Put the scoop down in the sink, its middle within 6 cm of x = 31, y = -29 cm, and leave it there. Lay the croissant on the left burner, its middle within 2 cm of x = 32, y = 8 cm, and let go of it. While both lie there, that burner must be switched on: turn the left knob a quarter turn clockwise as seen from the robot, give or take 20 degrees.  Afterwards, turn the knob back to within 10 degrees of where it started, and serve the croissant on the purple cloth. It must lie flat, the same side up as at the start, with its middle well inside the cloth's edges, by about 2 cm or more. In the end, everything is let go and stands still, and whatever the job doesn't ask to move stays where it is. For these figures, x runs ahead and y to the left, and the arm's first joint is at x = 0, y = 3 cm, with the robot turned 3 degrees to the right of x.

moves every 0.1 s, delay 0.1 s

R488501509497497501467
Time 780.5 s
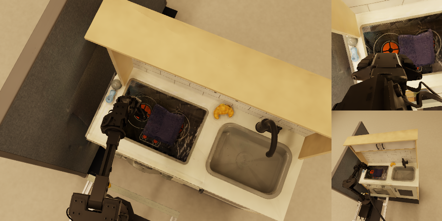C577 R477756309510597523416496554056

R473502517495494502467
R474503515495494502481
R471505515494493502500
R469505518494493503500
R467506519494492503500
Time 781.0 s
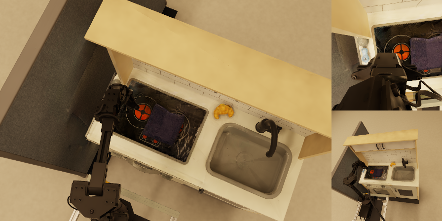C577 R468756318508598517412499548024

R474505513495494502500
R479509510496496502500
R482511508497496502500
R483511506496496502500
R486507504497497502500
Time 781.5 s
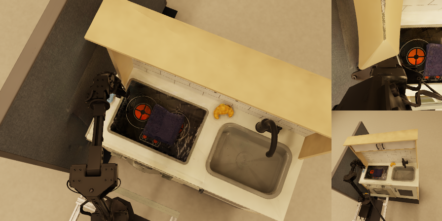C577 R462760323506599512410501543024

R489507502498498502500
R492509500
R493509500
R492508500
R493508501
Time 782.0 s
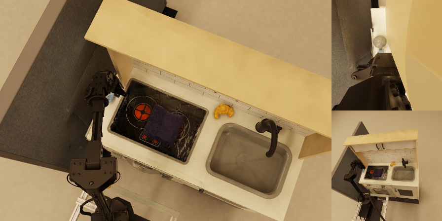C577 R460763324506599509409502542024

R493508501
R492507500
R493504499
R493503499
R493502499
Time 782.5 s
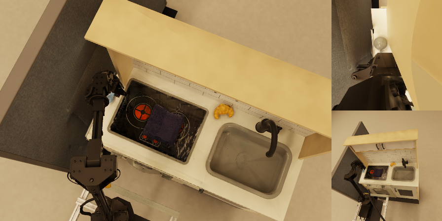C577 R460765325506599510409501542024

R493502499
R493502499
R493502499
R495500500
R497500500
R498500500
hold
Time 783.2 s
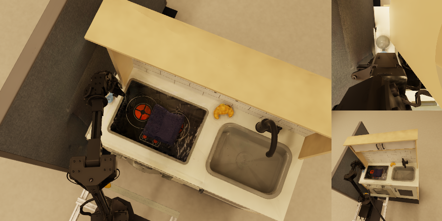C577 R459765325504599510409500541024

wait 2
R500506499
R499511499
R499512498
R500510499
R501506499
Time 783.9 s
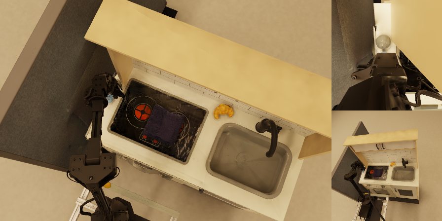C577 R458769325504599510409500541024

R501503499500499500500
R503501498500496500500
R504501498500494500500
R506500499500494500500
R506500499500494500500
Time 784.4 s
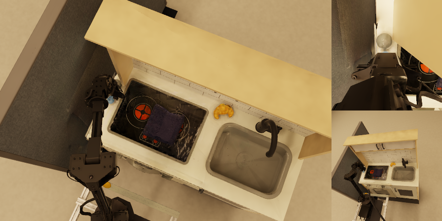C577 R458771324503600509406500533024

R503503499500497500500
R502504500
R502503500
R502503500
R502502500
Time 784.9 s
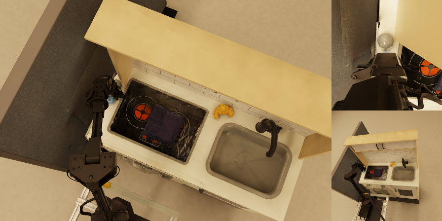C577 R458772324503599510405500530024

R502501500
R502500500
R503500500
R502500500
hold
R501500500500500500475
R501500500500500500475
R501500501500500500479
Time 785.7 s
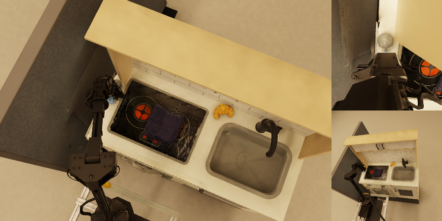C577 R458772324503599510405500530021

R501500500500500500480
R501500500500500500480
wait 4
R499488495
R497475489
R496470482
R495469478
R504476477
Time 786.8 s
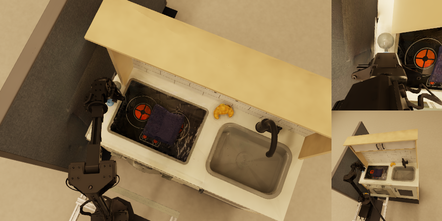C577 R458764318502599510405499531020

R516482478501501500490
R524489480500502500490
R532493482500504500490
R534495482500504500490
R523496488500503500490
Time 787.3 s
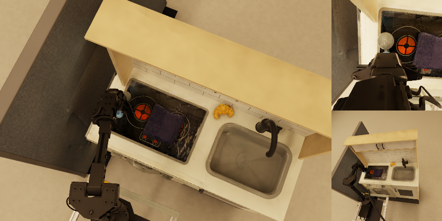C577 R470759308503600509405500533020

R523496489501503500490
R528497487501502500490
R534497485500504500490
R524497490501504500490
R523498490501503500490
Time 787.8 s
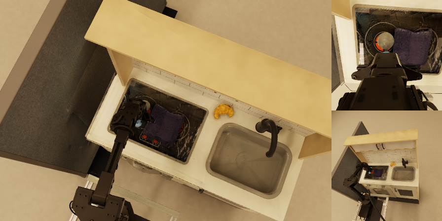C577 R482759303503600508407500536020

R528498488501502500490
R535498486501504499490
R524498490501504499490
R523498490501503500490
R528498489501502500490
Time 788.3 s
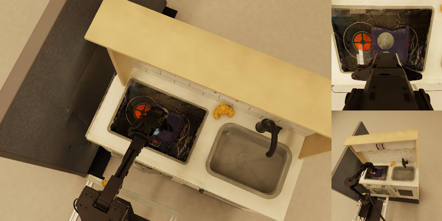C577 R496759296503600508408500538020

R535498486500504500490
R524498490500504500490
R524499491501504500490
R529499489
R535498486500504500490
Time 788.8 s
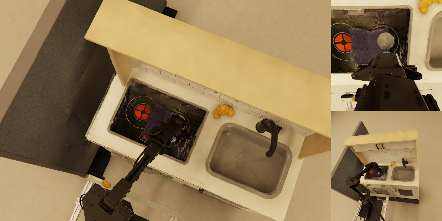C577 R508759291504600509409500541020

R524499490500504500490
R523500490500503501490
R528499488499502501490
R533499485499504500490
R523500489500503500490
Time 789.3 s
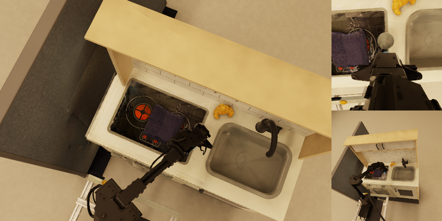C577 R525759284505599509411501546020

R522499490500502501490
R528499488499502501490
R534500486500504500490
R522501489
R521502489499502501490
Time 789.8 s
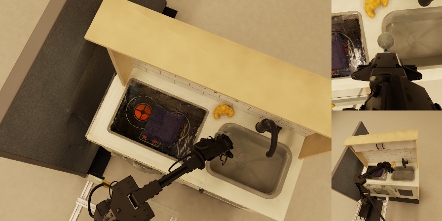C577 R538759278506599509414501550020

R527503489499502501490
R532505487500503501490
R522505489
R518513492
R520520493500501501490
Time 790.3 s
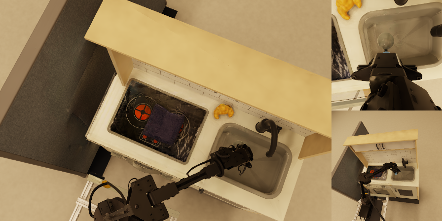C577 R550762273506600508415501552020

R520524493500502501490
R514529495
R508531499
R504529501
R502524501
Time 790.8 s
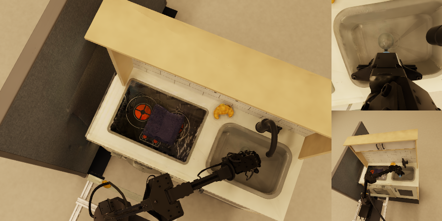C577 R557776271505600508416500554020

R500514501
R499511501
R500511502
R499512502
R499510502
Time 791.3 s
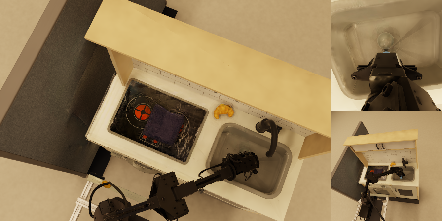C577 R558782271505600508416500554020

R500508502
R500507502
R499507503
R499507502
R499506502
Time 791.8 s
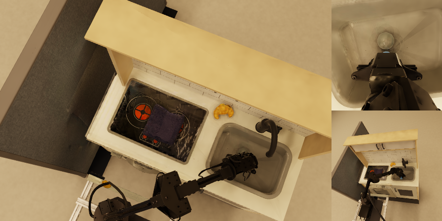C577 R558787271505600508416500554020

R499503502
R499500502
R500499502
R500499502
R500499502
R499500502
hold
R500500501500500500524
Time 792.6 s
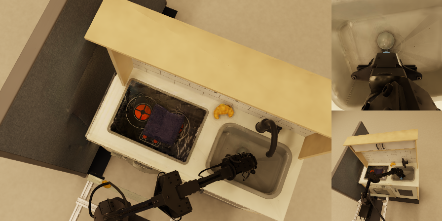C577 R558788271505600508416500554020

R500499501500500500524
R500499501500500500518
hold
hold
hold
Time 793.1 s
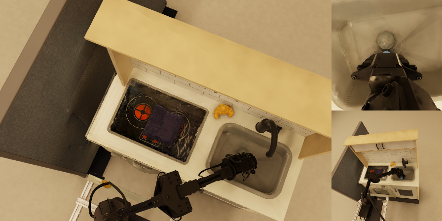C577 R558788271505600508416499554042

hold
R499486500
R499471499
R498456501500501499500
R498449503
R495452512501504497500
R491459519502507497500
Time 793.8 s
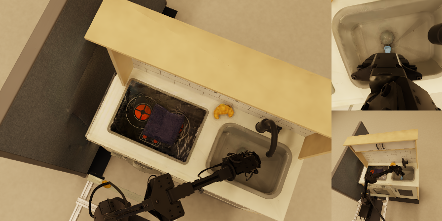C577 R557770271506599509419499559042

R485472528502507497500
R485482532502507497500
R486488528501506497500
R491494517500502498500
R493496513500502498500
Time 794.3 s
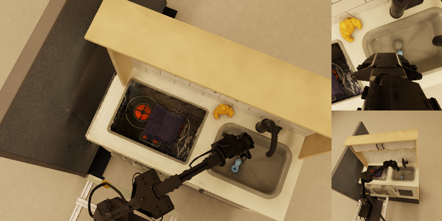C577 R550761284509599512427499568042

R494498513500504498500
R494498514500503498500
R493498512500502498500
R495499510
R496499508500501498500
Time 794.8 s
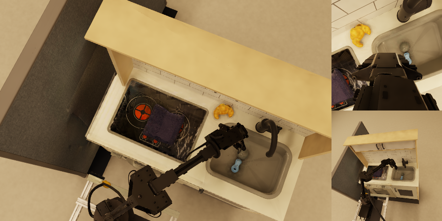C577 R548761289511599513431499573042

R496499507500502498500
R497499507500502498500
R497499507
R497499505500501499500
R498499503
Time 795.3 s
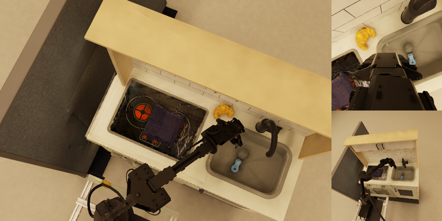C577 R546761292513598513434499575042

hold
hold
hold
R494500513500504498500
R489502525501508497500
R486508532502506498500
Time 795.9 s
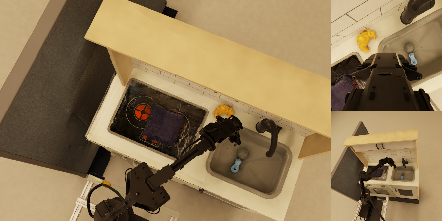C577 R545760296517598513441500580042

R487512530502505498500
R490513523501505499500
R495512516
R498513512500501499500
R500512507
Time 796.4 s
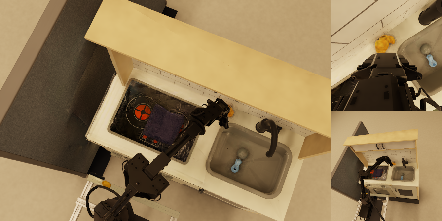C577 R540766307520597514447499585042

R501511504
R502510502
R502510502
R503509501
R503509501
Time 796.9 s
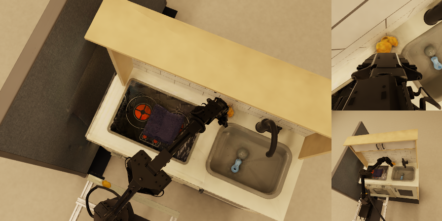C577 R541770308520597514447499585042

R502508502
R502506501
R502504500
R501502501
R501501500
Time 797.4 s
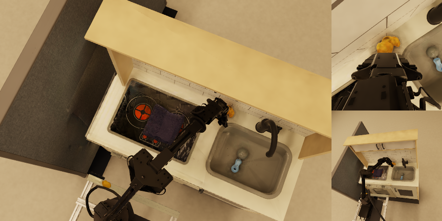C577 R541772309520597514447499585042

hold
hold
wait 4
R500500500500501500460
R500500500500501500460
R500500500500500500471
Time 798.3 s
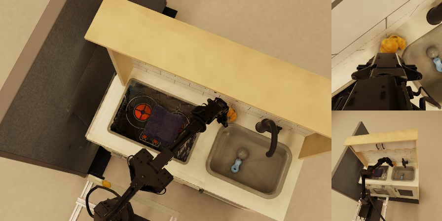C577 R541773309520597513447499585021

R500500500500500500479
R500499500501500500479
R500500500500500500480
hold
hold
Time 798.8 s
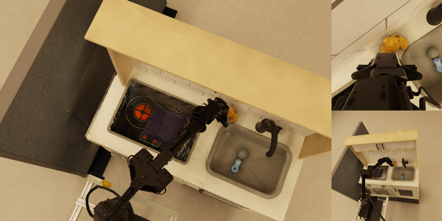C577 R541772309521597514447499585020

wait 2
R498495498
R497490497
R489486497
R481483495
R486488497
R494495500
R498499499
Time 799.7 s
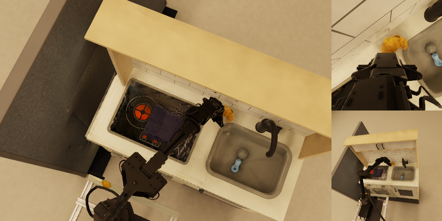C577 R537767308522596515447499585020

R499499498
R499499498
R499500499
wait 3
R486494501500501500490
R472489502500502500490
R475489504
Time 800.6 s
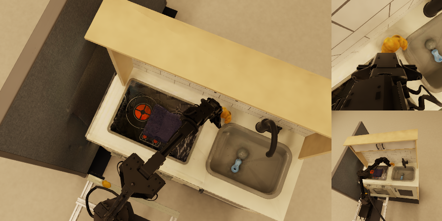C577 R532765307522597513450499587020

R472492506501500500490
R468495503500502500490
R463495504500501500490
R476495505
R476497505501499499490
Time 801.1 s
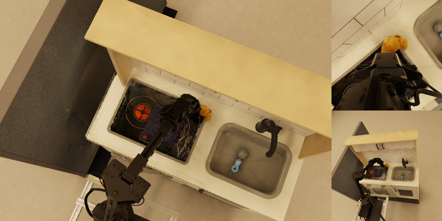C577 R519763309521597513453499588020

R469500504501502499490
R462500505501501500490
R474499506
R476498505501499499490
R470499504
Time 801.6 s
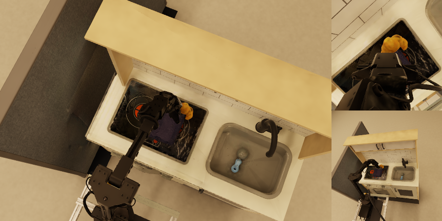C577 R505763310522597511456499590020

R463499505501500500490
R474498506
R475499505501499500490
R468500503501502500490
R461500503500501500490
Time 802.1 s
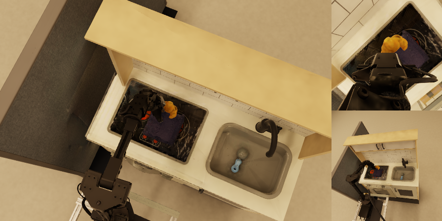C577 R490763312522597512461497592020

R474500503
R475501503
R473502502500501500490
R472502502
R481501502
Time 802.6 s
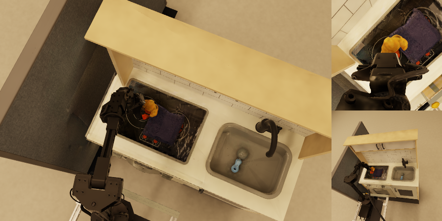C577 R478763313523597512463497593020

R487505501499499500490
R490510500
R491509500
R495510500499500500490
R498510500
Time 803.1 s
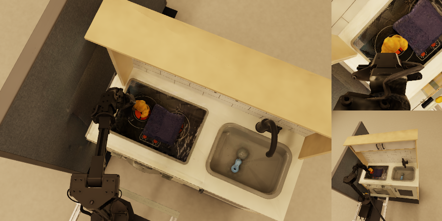C577 R472765313523597511463499593020

R499511500
R499511501
R499510502
R499510501
R499509501
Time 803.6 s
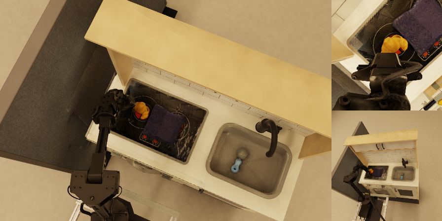C577 R472769313523597510463499593020

R499505501
R499503502
R499502502
R499502502
R499502502
R499502501
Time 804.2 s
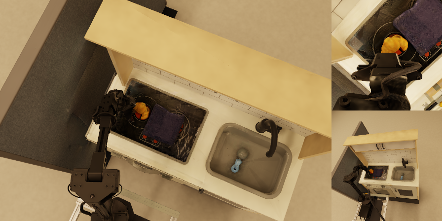C577 R472770313523597510463499593020

hold
hold
hold
R500500500500500500536
R500500501501500500536
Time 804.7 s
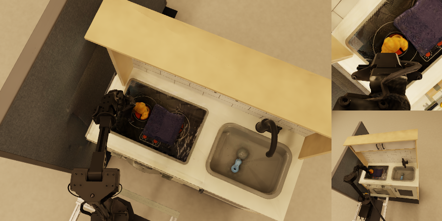C577 R472770313523597510463499593027

R500500500500500500528
R500500500500500500509
hold
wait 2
R497488497499499499500
R493476495
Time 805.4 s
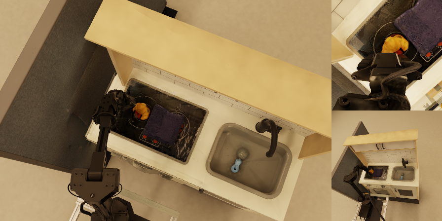C577 R472770313523597510463499593054

R490474489497495495500
R489478485495492492500
R488486482492489490500
R488491480491488489500
R489496477490488489500
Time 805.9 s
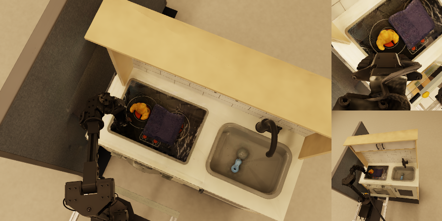C577 R467762305536593503452516586055

R490497478490488488500
R490498478490488488500
R489499478491487489500
R490499478491488489500
R491498478490489488500
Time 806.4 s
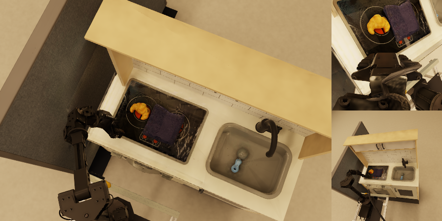C577 R462761294555584496441542569055

R491498478490488488500
R490499479490488489500
R490499479490488489500
R491499479490488488500
R491502480490488487500
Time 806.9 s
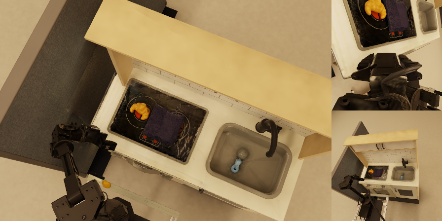C577 R458761283571570496440564548055

R492504481490488487500
R493507484489489486500
R494510485490491485500
R496514488490492483500
R497517490490493482500
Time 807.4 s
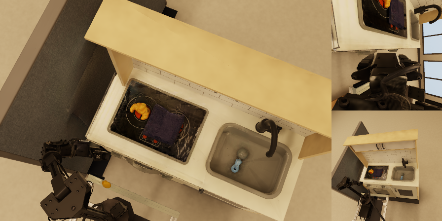C577 R454766275586550498451584525055

R498521494491495482500
R500524497492496481500
R501525498492497480500
R500526499492497481500
R501526501493496481500
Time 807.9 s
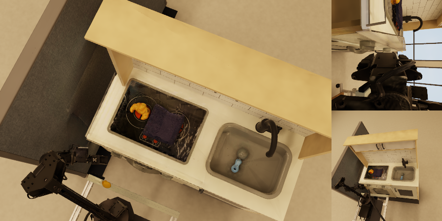C577 R454778273598520499480598508055

R502525502493496482500
R502516501495498488500
R504512502496498490500
R505510504497496490500
R505511503497497491500
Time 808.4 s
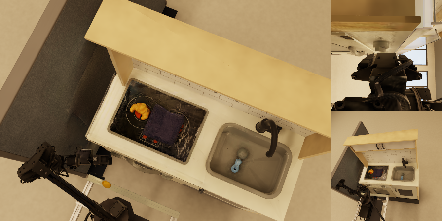C577 R456787274600499506501600499055

R503506502498499494500
R504502503499499497500
R506499504500497497500
R507500504500497497500
R507500504499498497500
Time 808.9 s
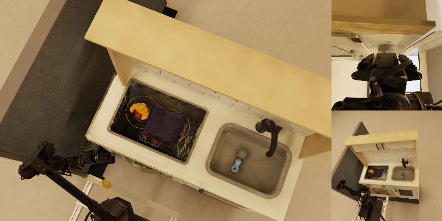C577 R457789276599493513507600497055

R508500504498499497500
R508500503499499498500
R506499501
R503499500
hold
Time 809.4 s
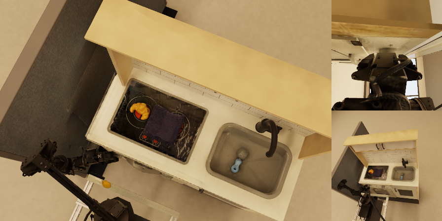C577 R459789277598491516510599496055

hold
hold
R502499500
hold
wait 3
R501499500500500500460
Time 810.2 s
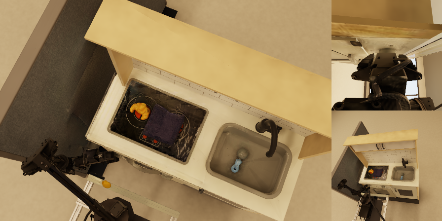C577 R460789278598491515510599496055

R503498499500500500460
R502498499500500500460
R502500499500500500461
R502500499500501500461
R502500499500500500461
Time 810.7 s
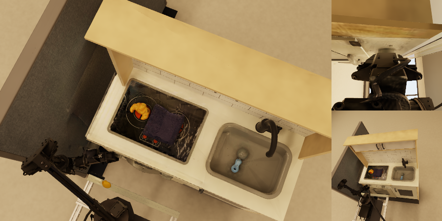C577 R460788277598490515511599496039

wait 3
R501500499503500508490
R500501500506500515490
R500500500508501518490
R500499500508501518490
R500500500508501518490
R499500500507501518490
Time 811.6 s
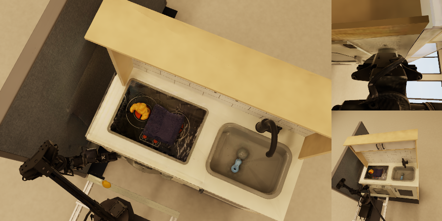C577 R460789277597517517481598509039

R499500501508501519490
R499500500507501519490
R499500500507501518490
R499500500507501518490
R499500501507500518490
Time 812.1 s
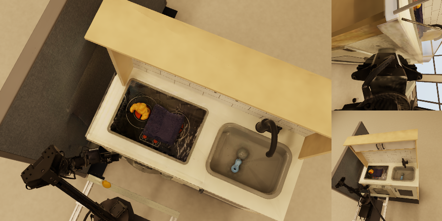C577 R460789277587545521451584522039

R499500501507500519490
R499500501507501519490
R499500501507500518490
R498500501507500518490
R498500501507500518490
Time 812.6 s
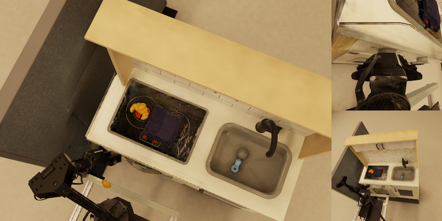C577 R460790278567568529426560532039

R499499502507500518490
R499500501507500518490
R498500502507500518490
R498500502507500518490
R498499502507500518490
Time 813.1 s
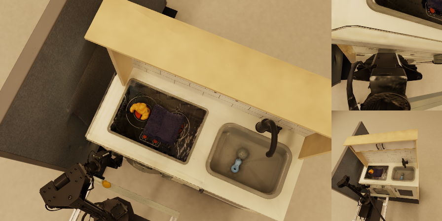C577 R459790278542581540412527538039

R498499502507500518490
R499500502504500510490
R500499502
R499499502
R499499503
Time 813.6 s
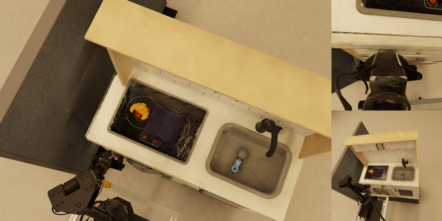C577 R459790278530584545409511540039

R498500503
R498500503
R499499502
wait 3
R500500500497499493490
R501500500494499485490
R500500500493499482490
R500500500492499481490
R500500499492499480490
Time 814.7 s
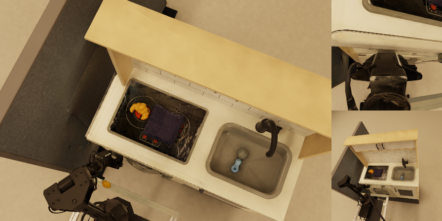C577 R459790278544582537412530538039

R500500499493499480490
R500500500492498480490
R501500500492498480490
R501499500492499480490
R501499499492499480490
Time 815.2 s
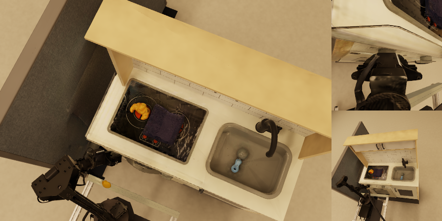C577 R460790277571565526430564530039

R501499499492499480490
R502499499492499479490
R501499499492499479490
R502499499492499479490
R502499499492499479490
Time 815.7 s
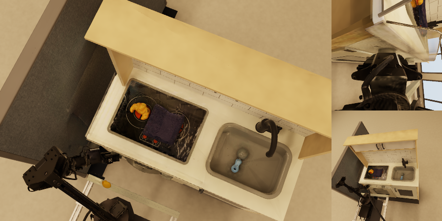C577 R460789277588544519452585521039

R501499499492499480490
R502499499492499480490
R502499499492499479490
R502499499492499479490
R501499499492499480490
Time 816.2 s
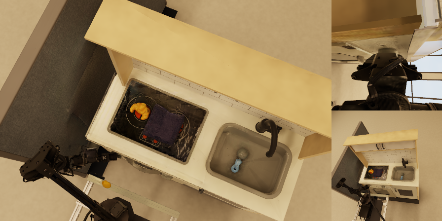C577 R460789277598513515486599506039

R501499500492499480490
R502499500492499480490
R502500499495499487490
R502500499498499494490
hold
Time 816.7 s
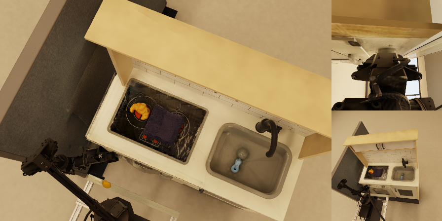C577 R460788277599492515509600497039

hold
hold
R501499500500499498517
R501499500500500499517
R501500499500500499515
hold
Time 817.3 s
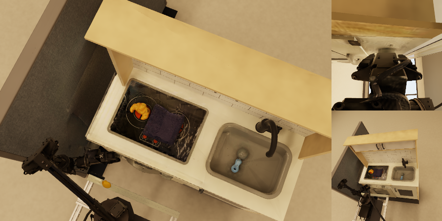C577 R461788277598490514511599495054

hold
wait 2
R490499495502504503500
R482499491503508506500
R482492492505507511500
R485485495506505514500
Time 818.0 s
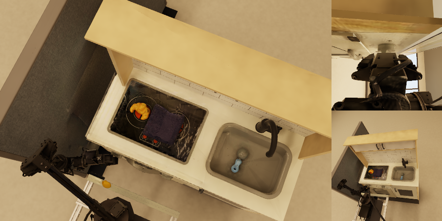C577 R457787275600495506505600499055

R490479498506504517500
R494477498506504519500
R496475499506503520500
R497474500506502520500
R498474500506503520500
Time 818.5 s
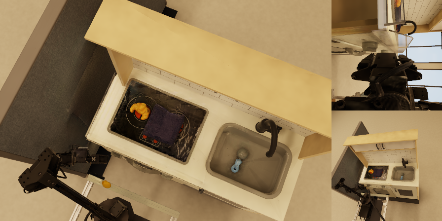C577 R454775274597523502477597511055

R499475501506503521500
R501477504504500521500
R504478507503499521500
R507483511500496520500
R509487515498493519500
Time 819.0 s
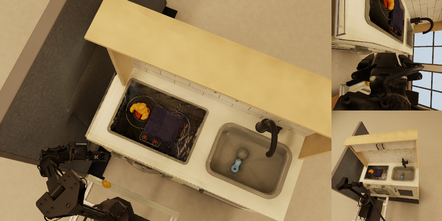C577 R455763276584554505446583513055

R511491516496491517500
R513494518495490515500
R514497519494489513500
R514498519494489512500
R514498519495489512500
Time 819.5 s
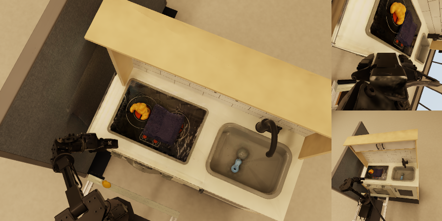C577 R461761284567574512427568489055

R514498519495489512500
R515498519494489512500
R514498520494489513500
R514498519495490513500
R514498520495491512500
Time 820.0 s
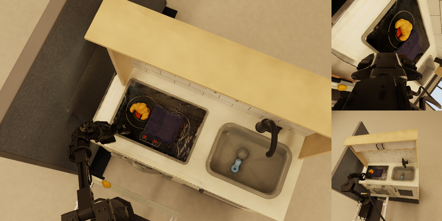C577 R468761293547587514422549460055

R514498520495490512500
R515498520495490512500
R516500520494490512500
R515500521494490512500
R514501519495491511500
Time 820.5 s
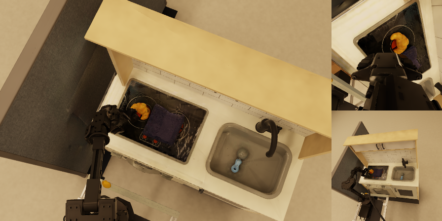C577 R473760302527596510425527440055

R513501516496493509500
R511501512495495508500
R508502509496496506500
R507504507498497505500
R505504506498496505500
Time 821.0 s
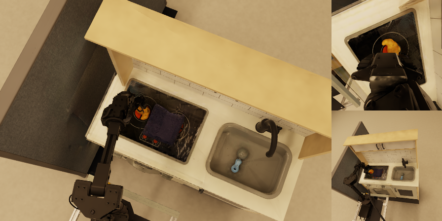C577 R478762309512599505431512428055

R505503506498496504500
R505503507498497504500
R504503506498497504500
R504502504499498502500
R502501502
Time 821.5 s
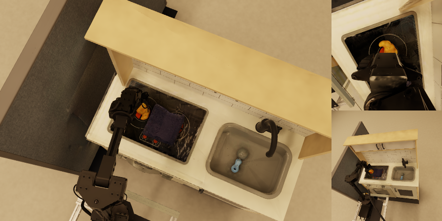C577 R480763311506600502435505424055

hold
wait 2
R502506504499498503500
R503511505498497504500
R504511504497498503500
R503509503
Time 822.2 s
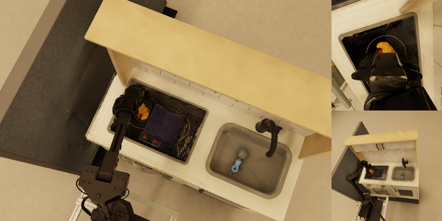C577 R481766313503600500438502422055

R502509502
R501509501
R501508501
R501507502
R500509501
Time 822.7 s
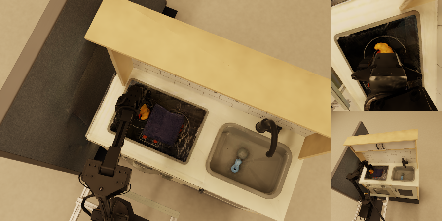C577 R481769313502600498438500422055

R500507501
R500504500
hold
hold
hold
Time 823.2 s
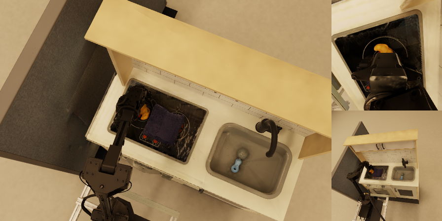C577 R481771313502600497438499422055

hold
hold
hold
hold
R500500501500500501460
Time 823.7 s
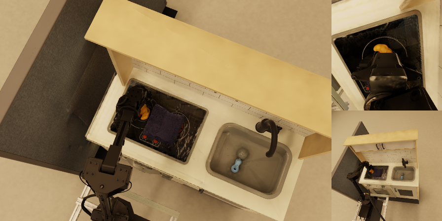C577 R481771313502600498438500422055

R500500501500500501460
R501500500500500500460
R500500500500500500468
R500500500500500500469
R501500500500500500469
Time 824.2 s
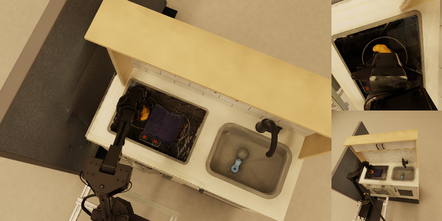C577 R481771313501600498438499422031

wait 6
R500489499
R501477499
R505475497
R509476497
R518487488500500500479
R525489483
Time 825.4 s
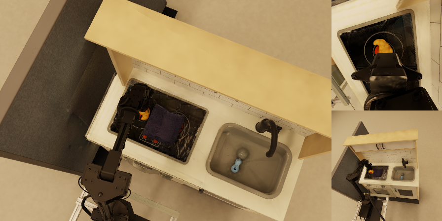C577 R485763312501600499440500420000

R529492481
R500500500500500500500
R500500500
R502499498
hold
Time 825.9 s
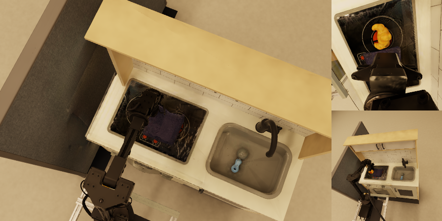C577 R491761308501600499440500420000

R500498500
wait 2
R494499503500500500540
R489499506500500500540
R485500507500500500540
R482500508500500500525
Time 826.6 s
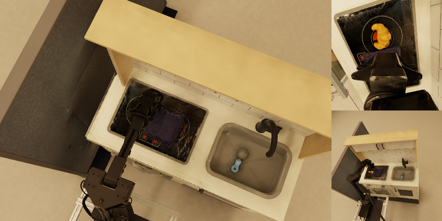C577 R490761309501600499438500421043

R483503509500500500512
R484506508
R487510506
R489513505
R493514504
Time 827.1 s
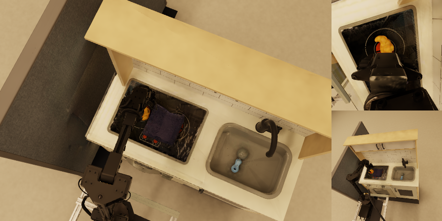C577 R484763311501600499438500421054

R495514502
R496512501
R497507501
R497507500
R497508501
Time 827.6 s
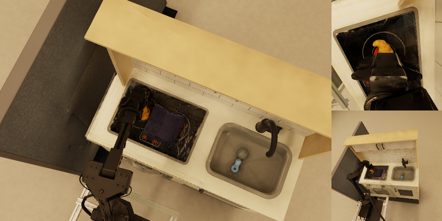C577 R483768312501600499439500421055

R497509500
R497509501
R497507501
R497503501
R497502500
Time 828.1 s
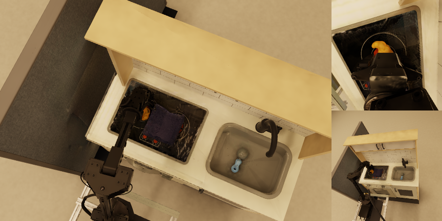C577 R483771312501600499439500421055

R497502500
R497502501
R497502501
R498502500
R499500500
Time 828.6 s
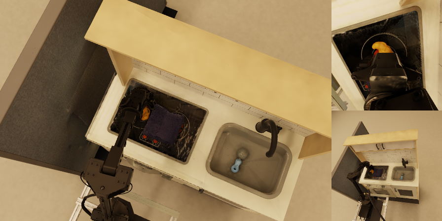C577 R483771313501600499439500421055

hold
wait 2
R499498501
R498496502
R497497502
R497500501
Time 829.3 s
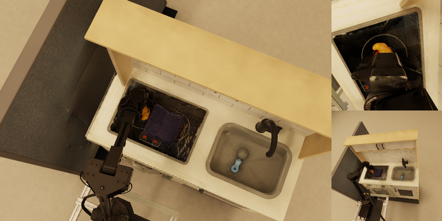C577 R482771313501600499438500421055

hold
hold
hold
hold
R500500500500500500460
R500499501500500500460
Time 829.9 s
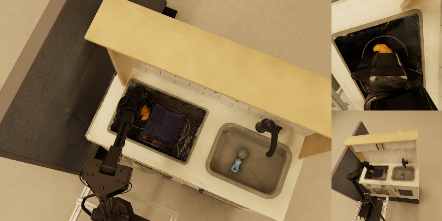C577 R482771313501600499439500421041

R500500500500500500460
R500500501500500500468
R500500500500500500469
R500500500500500500469
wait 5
R500491500
R500482500
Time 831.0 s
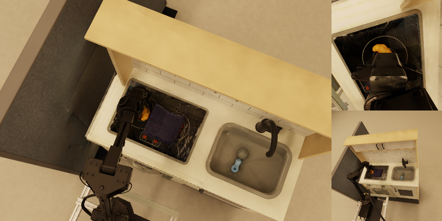C577 R482771313501600499439500421031

R503478498
R506476497
R514480492
R521483488
R529490482
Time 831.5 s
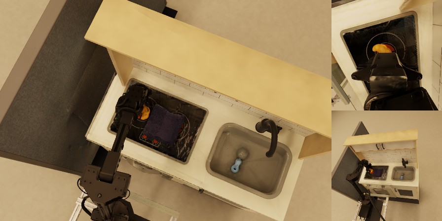C577 R484762311501600499440500420031

R532496480
R528499482
R518500488
R514502490
R513506491
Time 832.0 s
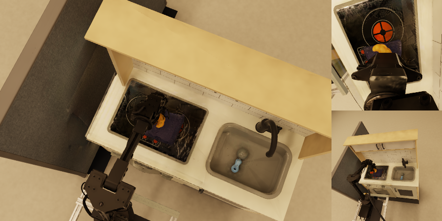C577 R494761305501600498440499420031

R513506492
R510504493
R506505495
R504507497
R504508498
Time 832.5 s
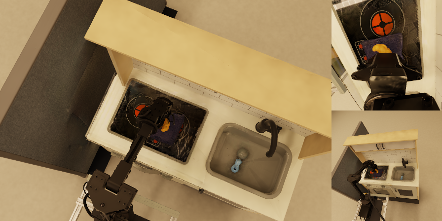C577 R498763303501600499439500421031

R504508497
R503509497
R503507497
R503504497
R503502498
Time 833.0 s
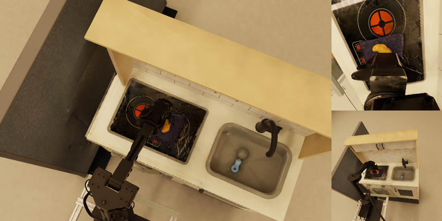C577 R498766302501600499439500421031

R502501498
R502501498
R502501498
R502501498
R502500499
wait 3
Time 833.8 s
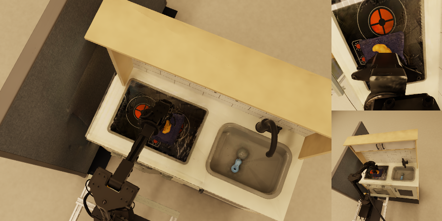C577 R499766302501600499439499421031

hold
R500500499500500500525
R500500500500500500525
R501500500500500500520
hold
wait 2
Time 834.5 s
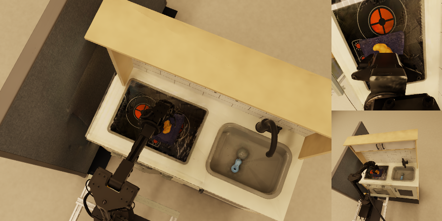C577 R499766302501600498439499421054

hold
R499485500
R499470500
R496467498
R492471497
R482477491
R477481489
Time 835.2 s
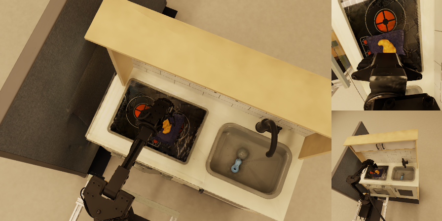C577 R497755300501600499438500422054

R477484490
R482489493
R485492494
R486493493
R488493494
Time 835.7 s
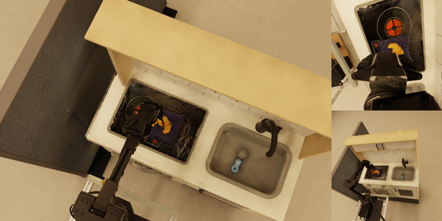C577 R490750297502600500438501421054

R489494495
R491495495
R491496496
R491496495
R491496495
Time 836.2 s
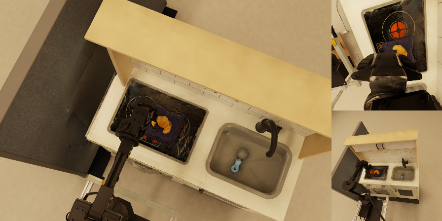C577 R486748295502600500438501421054

R493496496
R495497498
R496499499
R497499498
R498499498
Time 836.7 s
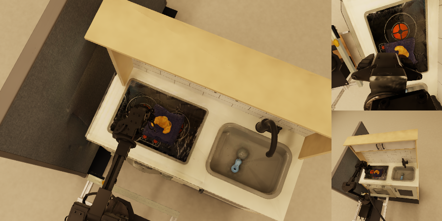C577 R485747294502600500439501421054

R498499498
R498499499
hold
hold
hold
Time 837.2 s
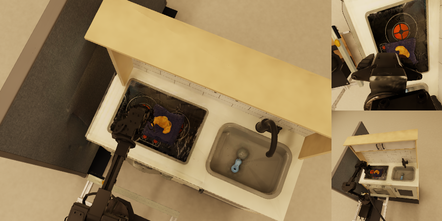C577 R484747294501600500438501421054

hold
hold
hold
hold
hold
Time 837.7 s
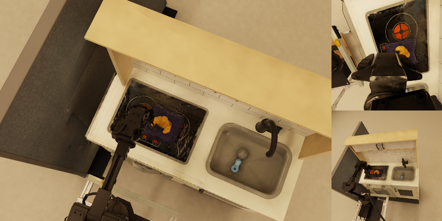C577 R484747294501600500438500421054

hold
hold
hold
hold
hold
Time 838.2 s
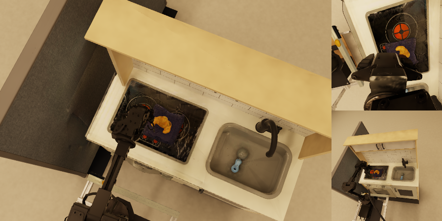C577 R484747294501600499438500421054

done
